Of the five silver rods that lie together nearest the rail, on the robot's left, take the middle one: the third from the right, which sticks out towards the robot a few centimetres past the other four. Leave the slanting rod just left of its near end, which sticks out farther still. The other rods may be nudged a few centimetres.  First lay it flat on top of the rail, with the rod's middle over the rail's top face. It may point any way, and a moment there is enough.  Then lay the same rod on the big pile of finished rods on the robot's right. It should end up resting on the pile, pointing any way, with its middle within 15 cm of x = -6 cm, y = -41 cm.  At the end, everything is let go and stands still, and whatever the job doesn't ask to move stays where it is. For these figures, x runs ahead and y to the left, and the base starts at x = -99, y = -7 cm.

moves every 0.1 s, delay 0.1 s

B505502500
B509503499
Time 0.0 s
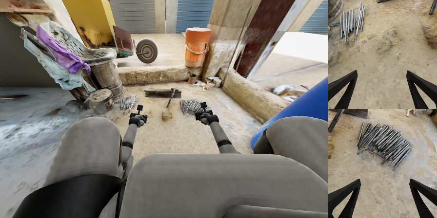C545 R583655387513564575597478502089e573603269 L444660383488568572598522496089e453603267

B514505499
B517506499
B518506499
B518506499
B518506499
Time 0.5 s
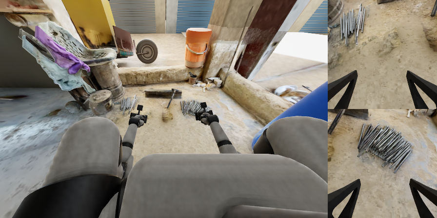C545 R583655387513564575597478502089e573603269 L444660383488568572598522496089e453603267

B518506499
B518506499
B518506499
B518507499
B518507499
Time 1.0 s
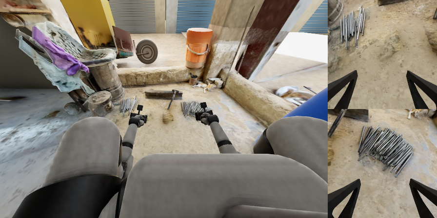C545 R583655387513564575597478502089e573603269 L444660383488568572598522496089e453603267

B518507498
B518506498
B518506499
B518506499
B518506499
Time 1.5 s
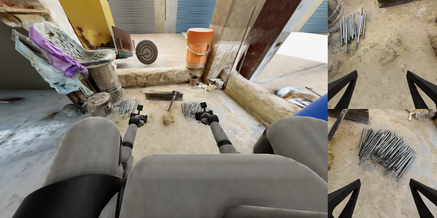C545 R583655387513564575597478502089e573603269 L444660383488568572598522496089e453603267

B518506499
B518506498
B518507498
B518507498
B518507499
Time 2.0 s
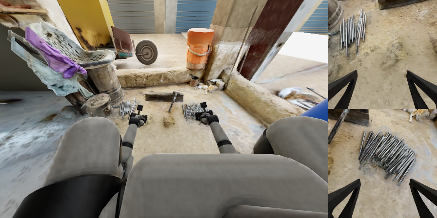C545 R583655387513564575597478502089e573603269 L444660383488568572598522496089e453603267

B518506499
B518506499
B518506499
B518506499
B518506498
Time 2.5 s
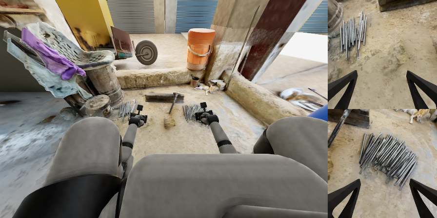C545 R583655387513564575597478502089e573603269 L444660383488568572598522496089e453603267

B518506499
B518506499
B518507499
B518507498
B518507498
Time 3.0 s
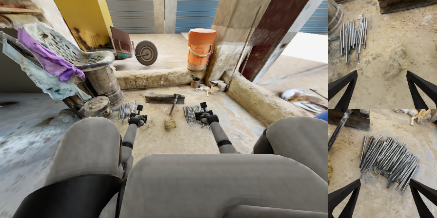C545 R583655387513564575597478502089e573603269 L444660383488568572598522496089e453603267

B518506498
B518506499
B518506499
B518506499
B518506499
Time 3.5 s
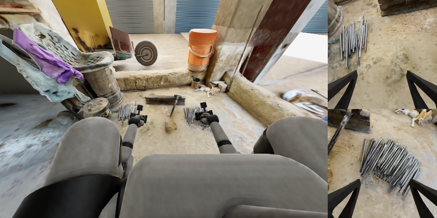C545 R583655387513564575597478502089e573603269 L444660383488568572598522496089e453603267

B518506498
B518507498
B518507499
B518507499
B518506499
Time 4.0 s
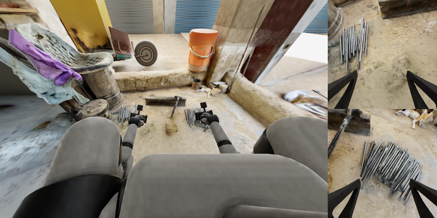C545 R583655387513564575597478502089e573603269 L444660383488568572598522496089e453603267

B518506498
B518506498
B518506499
B518506499
B518506499
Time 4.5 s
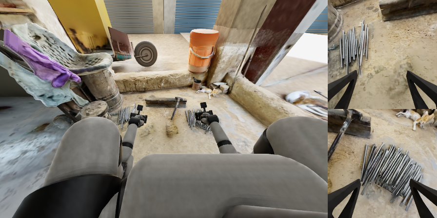C545 R583655387513564575597478502089e573603269 L444660383488568572598522496089e453603267

B518506499
B518507498
B518507498
B518507499
B518506499
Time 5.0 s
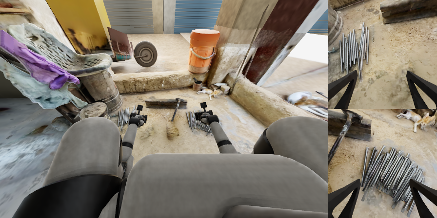C545 R583655387513564575597478502089e573603269 L444660383488568572598522496089e453603267

B518506499
B518506499
B518506498
B518506498
B518506499
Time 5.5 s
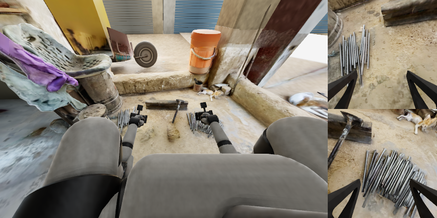C545 R583655387513564575597478502089e573603269 L444660383488568572598522496089e453603267

B518507499
B518507499
B518507498
B518506498
B518506499
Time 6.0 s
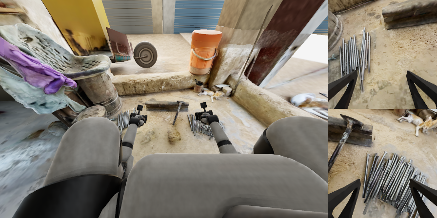C545 R583655387513564575597478502089e573603269 L444660383488568572598522496089e453603267

B518506499
B518506499
B518506498
B518506498
B518507499
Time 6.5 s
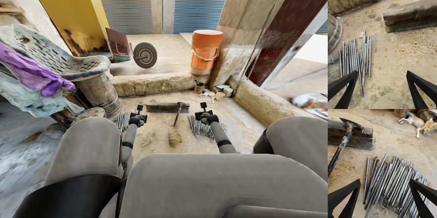C545 R583655387513564575597478502089e573603269 L444660383488568572598522496089e453603267

B518507499
B518507499
B518506499
B518506499
B518506498
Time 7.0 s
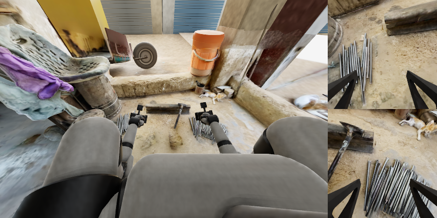C545 R583655387513564575597478502089e573603269 L444660383488568572598522496089e453603267

B518506498
B518506499
B518506499
B518507498
B518507498
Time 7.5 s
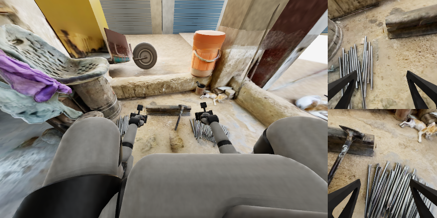C545 R583655387513564575597478502089e573603269 L444660383488568572598522496089e453603267

B518507498
B518506499
B518506499
B518506499
B518506499
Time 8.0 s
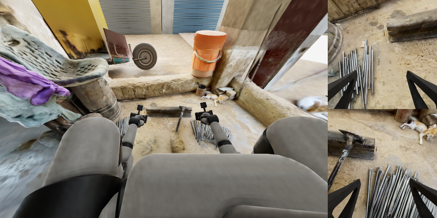C545 R583655387513564575597478502089e573603269 L444660383488568572598522496089e453603267

B518506498
B518507498
B518507499
B518507499
B518506499
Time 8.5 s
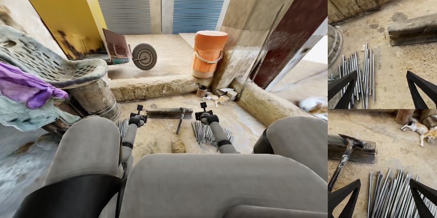C545 R583655387513564575597478502089e573603269 L444660383488568572598522496089e453603267

B518506498
B518506498
B518506499
B518506499
B518506499
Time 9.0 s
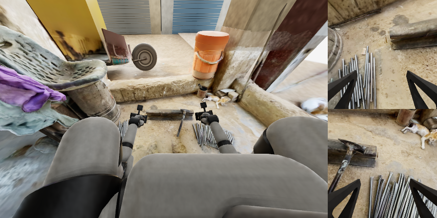C545 R583655387513564575597478502089e573603269 L444660383488568572598522496089e453603267

B518507499
B518507499
B518507498
B518506498
B518506498
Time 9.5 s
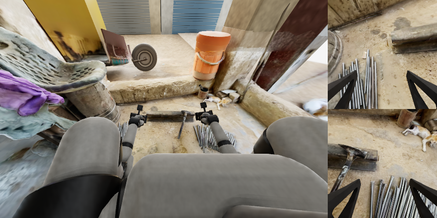C545 R583655387513564575597478502089e573603269 L444660383488568572598522496089e453603267

B518506499
B518506499
B518506499
B518507499
B518507498
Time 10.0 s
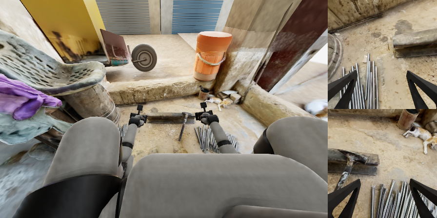C545 R583655387513564575597478502089e573603269 L444660383488568572598522496089e453603267

B518507498
B518506499
B518506499
B518506499
B518506499
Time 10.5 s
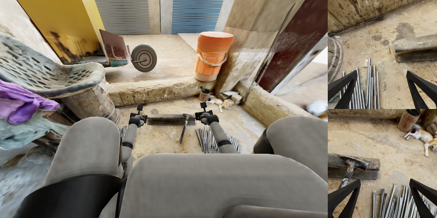C545 R583655387513564575597478502089e573603269 L444660383488568572598522496089e453603267

B518506498
B518506498
B518507499
B518507499
B518507499
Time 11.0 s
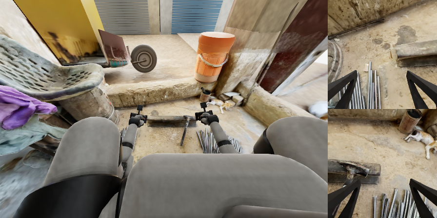C545 R583655387513564575597478502089e573603269 L444660383488568572598522496089e453603267

B518506499
B518506498
B518506498
B518506499
B518507499
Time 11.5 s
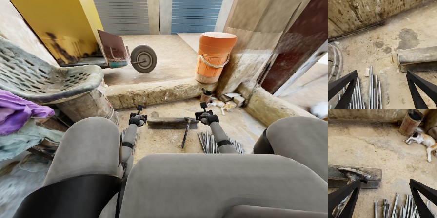C545 R583655387513564575597478502089e573603269 L444660383488568572598522496089e453603267

B518507499
B518507498
B518506498
B518506499
B518506499
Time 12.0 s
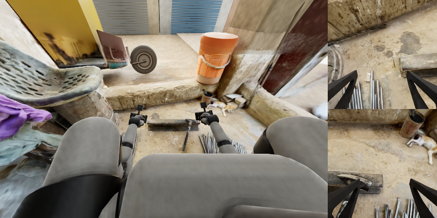C545 R583655387513564575597478502089e573603269 L444660383488568572598522496089e453603267

B518506499
B518506498
B518506498
B518507499
B518507499
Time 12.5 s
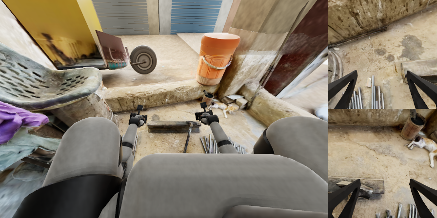C545 R583655387513564575597478502089e573603269 L444660383488568572598522496089e453603267

B513505499
B508503499
hold
hold
hold
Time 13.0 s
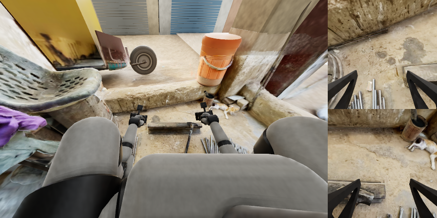C545 R583655387513564575597478502089e573603269 L444660383488568572598522496089e453603266

hold
L498502492499500499500
L497505485
L493510472497499498491
L491515464495498497491
L491515463495498497495
L493514464495499497493
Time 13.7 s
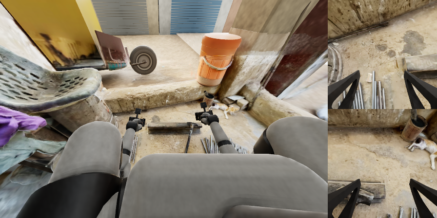C545 R583655387513564575597478502089e573603269 L442663373489571570598519497080e451605259

L493513463495499497492
L492513462495499497500
L495511474497500498500
L496511474497500498493
L495509470497499497493
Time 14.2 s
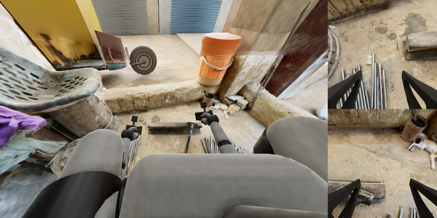C545 R583655387513564575597478502089e573603269 L439669357490576565599515498070e450607246

L492510464496499497500
L496512471496500497500
L497511472496500497492e503500481
L495509470496499497492e504500478
L492511465496498497500
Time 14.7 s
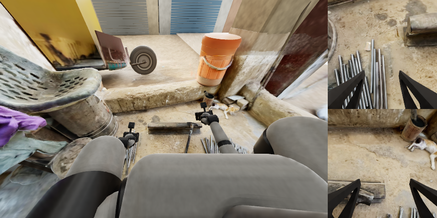C545 R583655387513564575597478502089e573603269 L436673343493579561599510499059e449606236

L497512473496499497500
L497510473497500498493
L496507471497500497493
L492510464496499497500
L497510473497499497500
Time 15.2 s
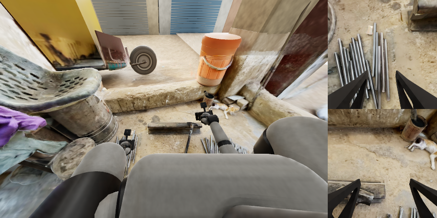C545 R583655387513564575597478502089e573603269 L432678328494583556600506501049e450605226

L498510475497500497493
L497510473498500497493
L493511469497499498500
L499510476497500498500
L500511485
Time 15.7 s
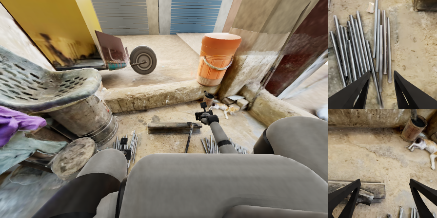C545 R583655387513564575597478502089e573603269 L430684314497586550600502503042e451603217

L498513490500500499500
L498516488
L500514489
L500511491
L502507494500501498500
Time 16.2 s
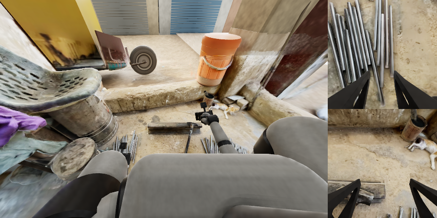C545 R583655387513564575597478502089e573603269 L428690309497587550600502503042e451603216

L503507496
L503507498
L503508498
L504507500
L502506500
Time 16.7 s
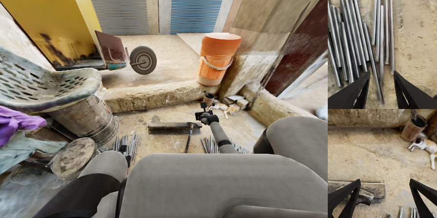C545 R583655387513564575597478502089e573603269 L428694306498587549600501503042e452602215

L503504502
L503501503
L503500503
L502499503
L502499503
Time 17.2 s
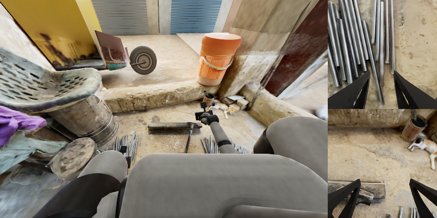C545 R583655387513564575597478502089e573603269 L428695305498587549600501503042e452603216

L502499503
L503499503
L502499502
L502500501
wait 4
L499507502500499500483
L498514504500499500483
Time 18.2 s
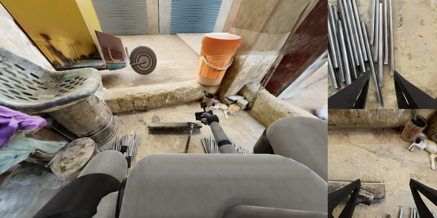C545 R583655387513564575597478502089e573603269 L429696306499587550600500502038e452603216

L498516504500500500481
L497513504500500501491
L498510503500500501495
L499508502
L498505501
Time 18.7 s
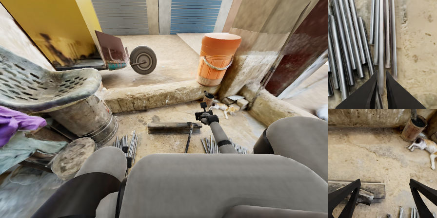C545 R583655387513564575597478502089e573603269 L428703307498587550600500502014e452605221

L499505500
L500506501
L500508500
L499507500
L499503500
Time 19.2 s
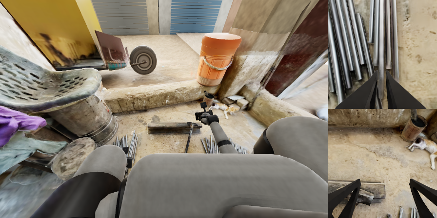C545 R583655387513564575597478502089e573603269 L428706308498587550600501503014e452605223

hold
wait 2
L499501500
L499502500
L499504500
L500504499
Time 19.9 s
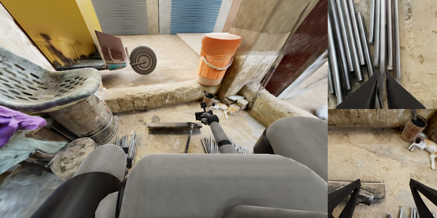C545 R583655387513564575597478502089e573603269 L428707308498587550600501503014e453606224

L500504499
L500504500
L501504500
L501503501
L500504500
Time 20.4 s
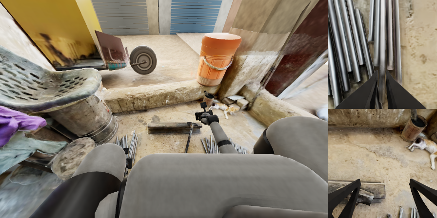C545 R583655387513564575597478502089e573603269 L428709307498587550600501503014e453606225

L499504500
L500503500
L501502500
L500502500
L500502500
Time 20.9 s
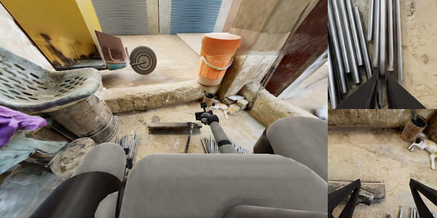C545 R583655387513564575597478502089e573603269 L428710307498587550600501503014e453606227

L500502500
hold
L500502499
L501503500
L501503500
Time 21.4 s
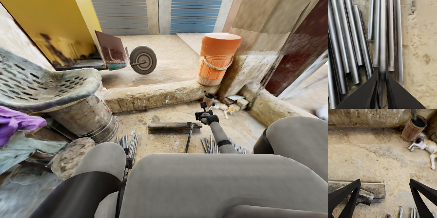C545 R583655387513564575597478502089e573603269 L428711307498587550600501503014e453607227

L501502500
L500500500
hold
L500499499
hold
L500499498
L500499499500500500485
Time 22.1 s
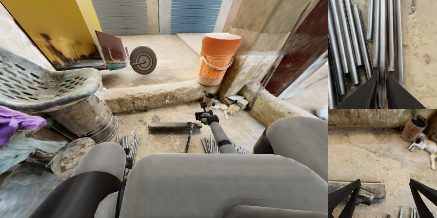C545 R583655387513564575597478502089e573603269 L428711308498587550600501503014e453607227

L499499499500500500485
L499501497499500500489
L499501497499500500489
L499501497500500500489
R498500499499500501500 L499496497
R496501498499500502500 L500490498
R492502496498500505500 L502478501
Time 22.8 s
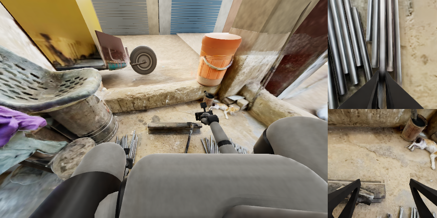C545 R583655387513565575597478502089e573603269 L429710307498587550600501502011e453606226

R487502494497500507500 L502468506500500499490
R485504493497499507493 L507466512501500498490
R486504494497499507493 L509467515501500497490
R488504494497500506500 L512471515501500496490
R489502495497500506500e492503498 L512471516501499496490
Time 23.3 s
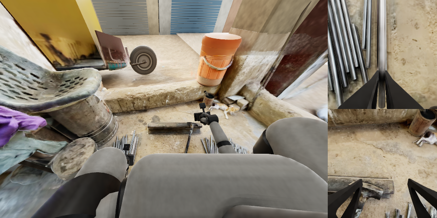C545 R577656384507569572599487503082e572603268 L434697311503587549600495502011e453605220

R489502495497500506500 L513471516501499496490
R489503495498500506500 L516470518502500495490
R493502496499500504500 L508480513
R493503495498500504493 L509481514501499497490
R491502495497500505493 L515478517500499496490
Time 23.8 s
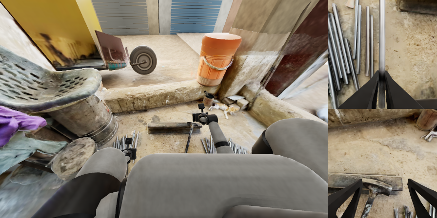C545 R573657382501572569600495504081e569604267 L442686316510587549599487502011e453605220

R489502495497499506500 L519471525502500495490
R489502495498499506500 L521478530503500495490
R490503494498500506500 L525488529502499495490
R489503494497500507500 L527492528502499494490
R489502495497500507493 L526494528502499494490
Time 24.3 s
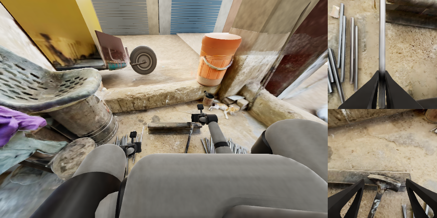C545 R568659380494575566600504505075e568605267 L454678326520585549597477501011e455607226

R490501496498500506493 L525495529501499495490
R489502495498500506495 L528495530501500495490
R493502495498500504500 L516494522502500497490
R493502496498500504500 L515494522502499497490
R491501496498500505500 L520497523501499496490
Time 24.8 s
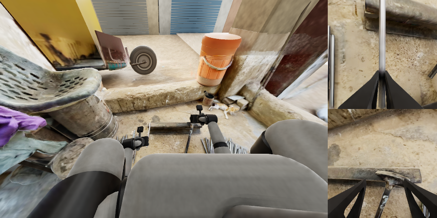C545 R564660378488577563599512504068e566605266 L466678336528583549595468501011e459609235

R489501495498500506500 L529496529501500494490
R493501496498500505500 L518494522502500496490
R493502496498500505492 L515493523502499497490
R491502496498500505492 L522496524501499496490
R489502495497500506500 L530495529501500494490
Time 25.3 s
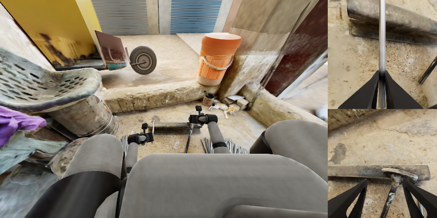C545 R560660376482578560598519504062e565606266 L476679344534580548592460502011e464610243

R493502496498500504500 L519493523502500496490
R494501496499500504500 L516492525502499497490
R491502495498500506500 L522495527502499496490
R488503494497500507500 L530494531502499494490
R493501497498500504500 L519492523503500496490
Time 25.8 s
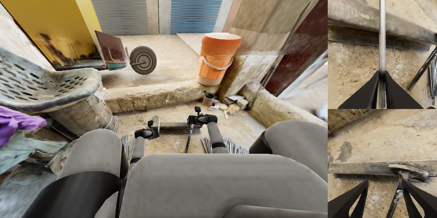C545 R556661374476578557596527503060e564606266 L489680353542577547587451502011e469610253

R493502496498499504493 L517492524503500497490
R491503495498499505493 L522496526502499496490
R489502494497500506500 L531495528502500494490
R488503493497500507500 L532496525503500495490
R488504494497500507500 L528499521503500497490
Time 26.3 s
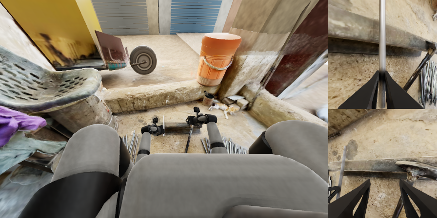C545 R551662372470578555594534503053e562606266 L500681361547574548583445503011e474608263

R490504494497500506500 L524502514
R491503494497500506493 L520503510
R491503495497500505493 L515502508
R493504495498500504500 L512500509
R493503496498500504500 L510498509
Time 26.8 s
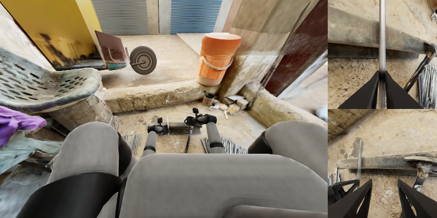C545 R547662370463577552591542502046e561606266 L509685364548573548583444503011e478606269

R495503496498500503500 L508497508
R495502496498500503500 L507498508
R495502497499500503500 L505501507
R496502497499500503500 L504501506
R498502497 L502501505
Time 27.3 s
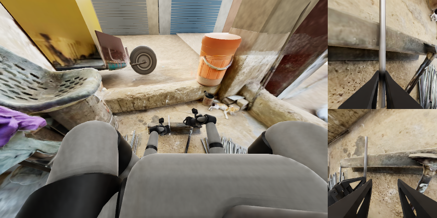C545 R545663369461577550589545501046e560607266 L512687365549572549582443502011e479605271

R499502498 L501502503
R499502498 L500500503
R499502498 L499500502
R499502498 L499500502
R499502498
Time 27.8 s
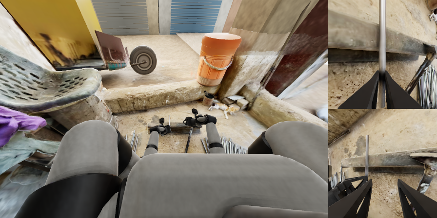C545 R545663369460577550589546501046e560607266 L513687366549572549582443501011e479605272

R499501499 L499500502
L499500502
hold
hold
hold
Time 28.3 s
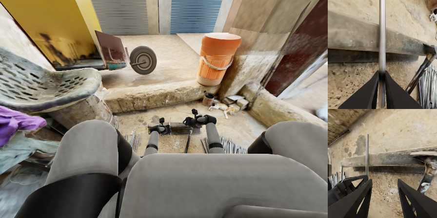C545 R544663369459577550589546501046e560607266 L513687366549572549582443501011e479605272

hold
L498500500500500500522
L498500500500500500522
L499500500500500500519
hold
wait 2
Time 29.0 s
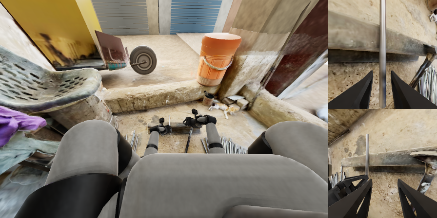C545 R544663369459577550589546501046e560607266 L513687366549572549582443501032e479605272

hold
L495492500
L490485500
R489505501 L480481499
R478509502 L473482497
R481507502 L478492494
R477508502 L474496495
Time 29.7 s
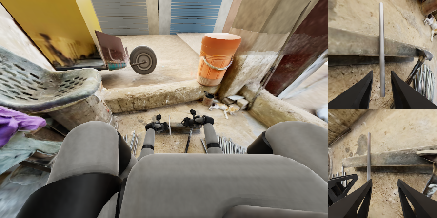C545 R540665369458576549588548500046e557607267 L505678368550570551582442500032e476606269

R474512503 L471494495
R465515502 L462492497
R479508502 L476495497
R483508501 L478494497
R482510503 L476491499
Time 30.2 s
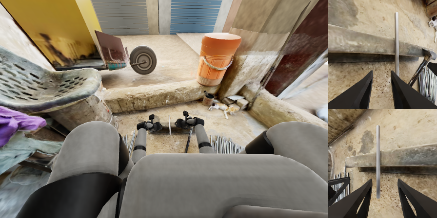C545 R527670370458576549587549500046e551606269 L491676366549572550582443501032e469607266

R477512501 L471491500
R481507503 L477493500
R490503503 L488495499
R495503503 L489496499
R497503504 L489496499
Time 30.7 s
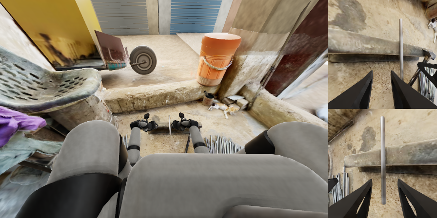C545 R519676369458576549587549500046e547605270 L482673366549572550582443501032e464606266

R497504502 L489496500
R497502503 L492495500
R497502503 L493495500
R497501503 L492496500
R497501503 L492497500
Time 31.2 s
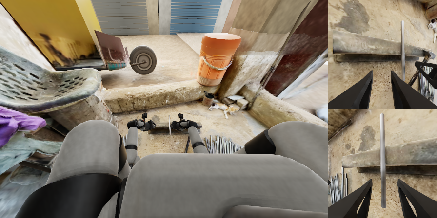C545 R518678369458577549588548499046e546605271 L477671366549572550582443501032e462606266

R497501503 L494497500
R498499503 L496498499
R500498503 L498498499
R500498503
R500498503
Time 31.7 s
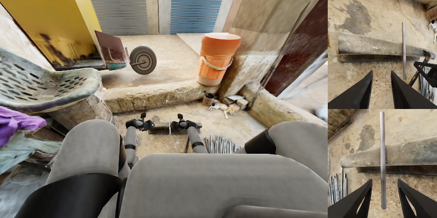C545 R517679369458577549588548499046e546605272 L475671366549572550582443501032e461606266

R500498503
R500498502
hold
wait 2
R496507499500500500492
R492515497500499500492
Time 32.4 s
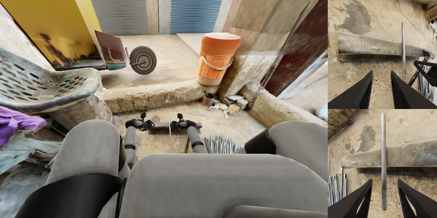C545 R517679370459577550588547500044e546605272 L475670366549572550582443501032e461606266

R488519495499499500491
R488518496499499501495
R490512500
R493508502
R498503502501500500467
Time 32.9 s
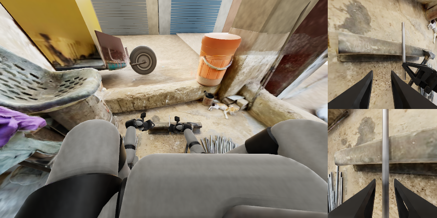C545 R512687368459577548589546502033e545603275 L475670366549572550582443501032e461606266

R500500501500500500467
R500500500500500501481
R500500500500500501489
R500499501500500501489
R500499501500500501489
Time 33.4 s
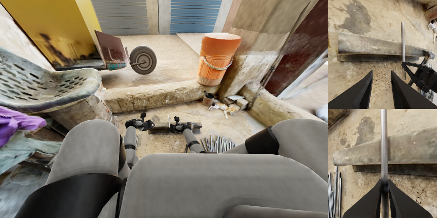C545 R512688369459577548589546502012e544602276 L475670366549572550582443501032e461606266

R503495501
R505490501
R513480502501501500490
R521474501500502499490
R532472499499504496490
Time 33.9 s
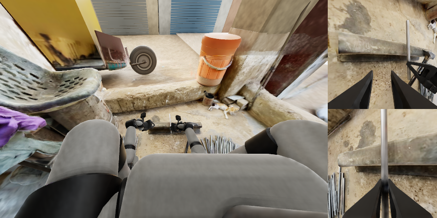C545 R515682369458577549588547501012e546604273 L475670366549572550582443501032e460606266

R540472498498506494490
R541480493498507495490
R538488489498506495490
R535494486498505495490
R533499482497505496490
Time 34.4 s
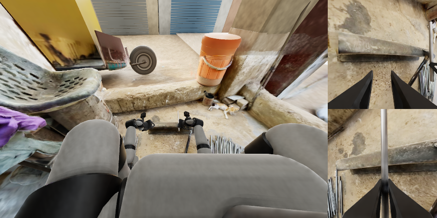C545 R532671368469581550591540493012e549607266 L475670366549572550582443501032e460606266

R534500481498506496490
R534501480498505495490
R521501485498503497490
R522501485498504497490e495503488
R528499483499505496490e494503486
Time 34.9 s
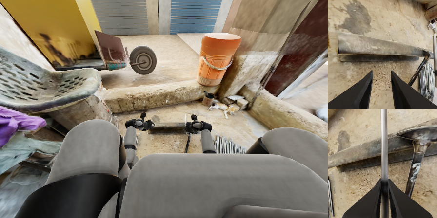C545 R547672359478585549593533484012e551610258 L475670366549572550582443501032e460606266

R533499481499505496490
R519501486499503498490
R521501486499503497490
R528500483499504496490
R534499480498505495490
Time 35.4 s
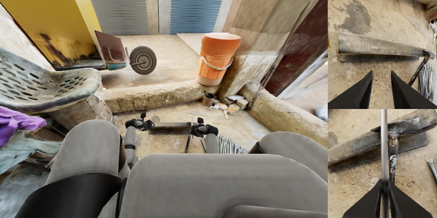C545 R559672352486586549593528477012e550611252 L475670366549572550582443501032e460606266

R522501485498503497490
R520500487499503498490
R527499483499504497490
R535499480499505495490
R521500486499503497490
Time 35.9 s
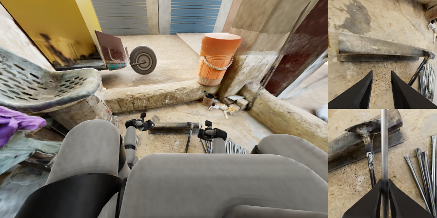C545 R572672345494588547593522470012e552611248 L475670366549572550582443501032e460606266

R519502486499502498490
R525503483499503498490
R535503480499505496490e503500490
R521502487499503497490e500500494
R518505488499502497490
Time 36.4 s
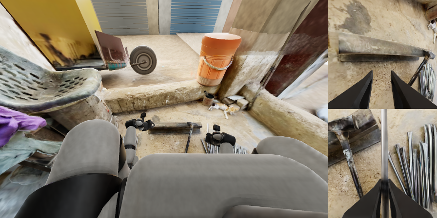C545 R587674335503590544592515463012e555612243 L475670366549572550582443501032e460606266

R525508486500502497490
R533512482499503497490
R522509485498502498490
R518510486499502498490
R524510485500503498490
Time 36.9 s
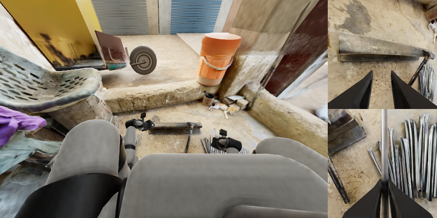C545 R597678329508590542591511459012e557611240 L475670366549572550582443501032e460606266

R532512482499504497490
R522509486499502497490
R519509488499501498490
R526510485500502498490
R534511481499504496490
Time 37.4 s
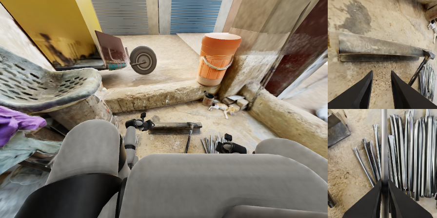C545 R608684322513590541589508456012e560611238 L475670366549572550582443501032e460606266

R522507488499503497490
R519508489499502498490
R525509488500502497490
R530510485500503496490
R521507489
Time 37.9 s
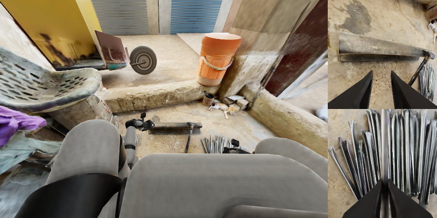C545 R620690314519590539587503451012e563610237 L475670366549572550582443501032e460606266

R514507495500501499490
R514507498
R513506499500501498490
R511505497
R511504498
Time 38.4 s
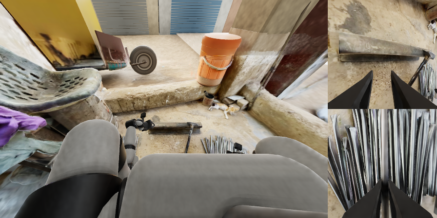C545 R625696310520590537586502449012e566610238 L475670366549572550582443501032e460606266

R511502498
R508502500
R505504501
R505504503
R504502502
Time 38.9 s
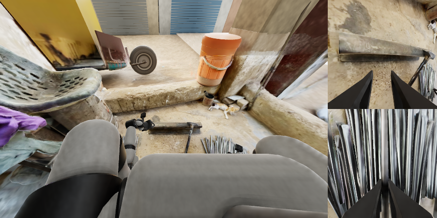C545 R628699309521590537586501448012e567610240 L475670366549572550582443501032e460606266

R503499502
R502498502
R503498503
R503498502
R503497502
R502498501
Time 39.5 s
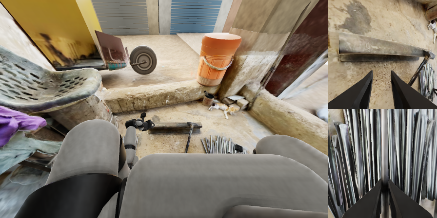C545 R628699309521590537586501448012e567610240 L475670366549572550582443501032e460606266

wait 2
R500501501
R500502501
R500503501
R500504499
R500504499
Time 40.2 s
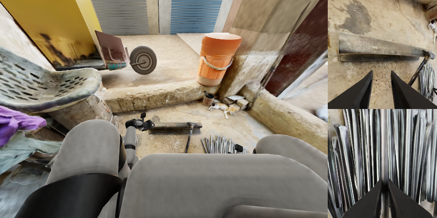C545 R629699309522590538586500449012e568610241 L475670366549572550582443501032e460606266

R500503500
R500502501
R499503501
R499503500
R499503500
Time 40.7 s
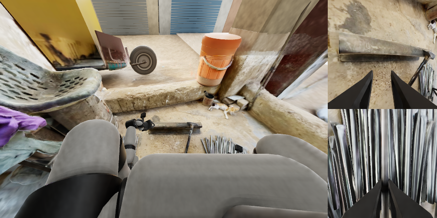C545 R629701309522590538586500448012e568610242 L475670366549572550582443501032e460606266

R499503500
R499503500
R499502501
R499503500
R499503500
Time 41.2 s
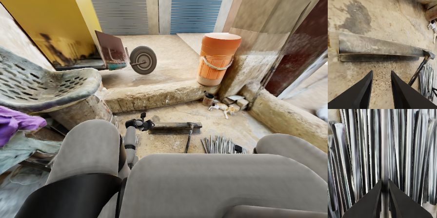C545 R629702309522590538586500448012e568609242 L475670366549572550582443501032e460606266

R500500500
R500500500
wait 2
R499501499500500500514
R499500499500500500513
R499491498500500500511
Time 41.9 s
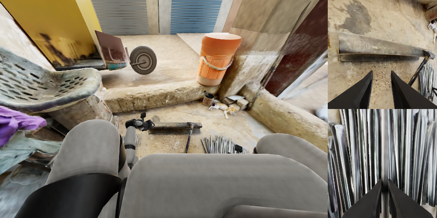C545 R630702310523590538586500449017e568609242 L475670366549572550582443501032e460606266

R498482498
R499467498500500500512
R499459494499501501512
R500454493499501500517
R498455495500501501512
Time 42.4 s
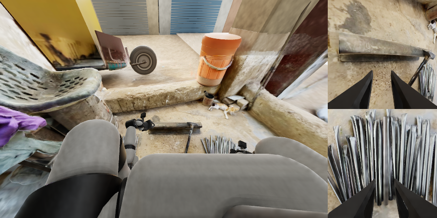C545 R630686311523589539586500449035e567610237 L475670366549572550582443501032e460606266

R499475495500501501507
R499495494
R498504494
R497504494
R498504496
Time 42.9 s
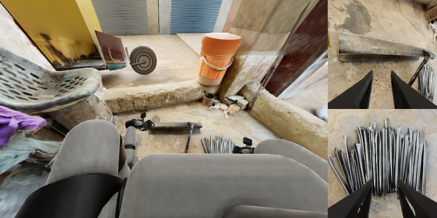C545 R630676311524589539586500449044e567609234 L475670366549572550582443501032e460606266

R498503496
R498503496
R498502497
hold
hold
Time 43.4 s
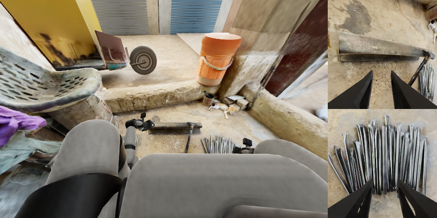C545 R630677310523589538586500449044e567609233 L475670366549572550582443501032e460606266

hold
hold
hold
hold
hold
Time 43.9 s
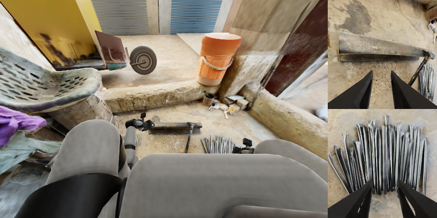C545 R630677310523589538586500449044e566609233 L475670366549572550582443501032e460606266

hold
hold
hold
hold
hold
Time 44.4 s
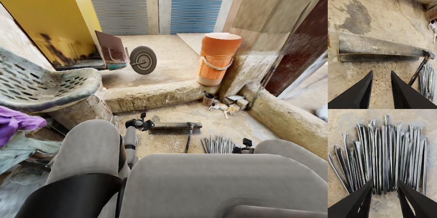C545 R630677310523589538586500449044e566609233 L475670366549572550582443501032e460606266

hold
hold
hold
hold
hold
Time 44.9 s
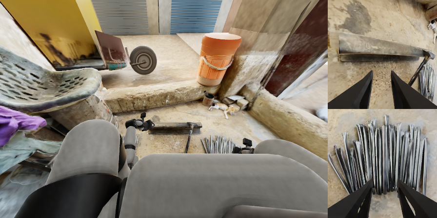C545 R630677310523589538586500449044e566609233 L475670366549572550582443501032e460606266

done
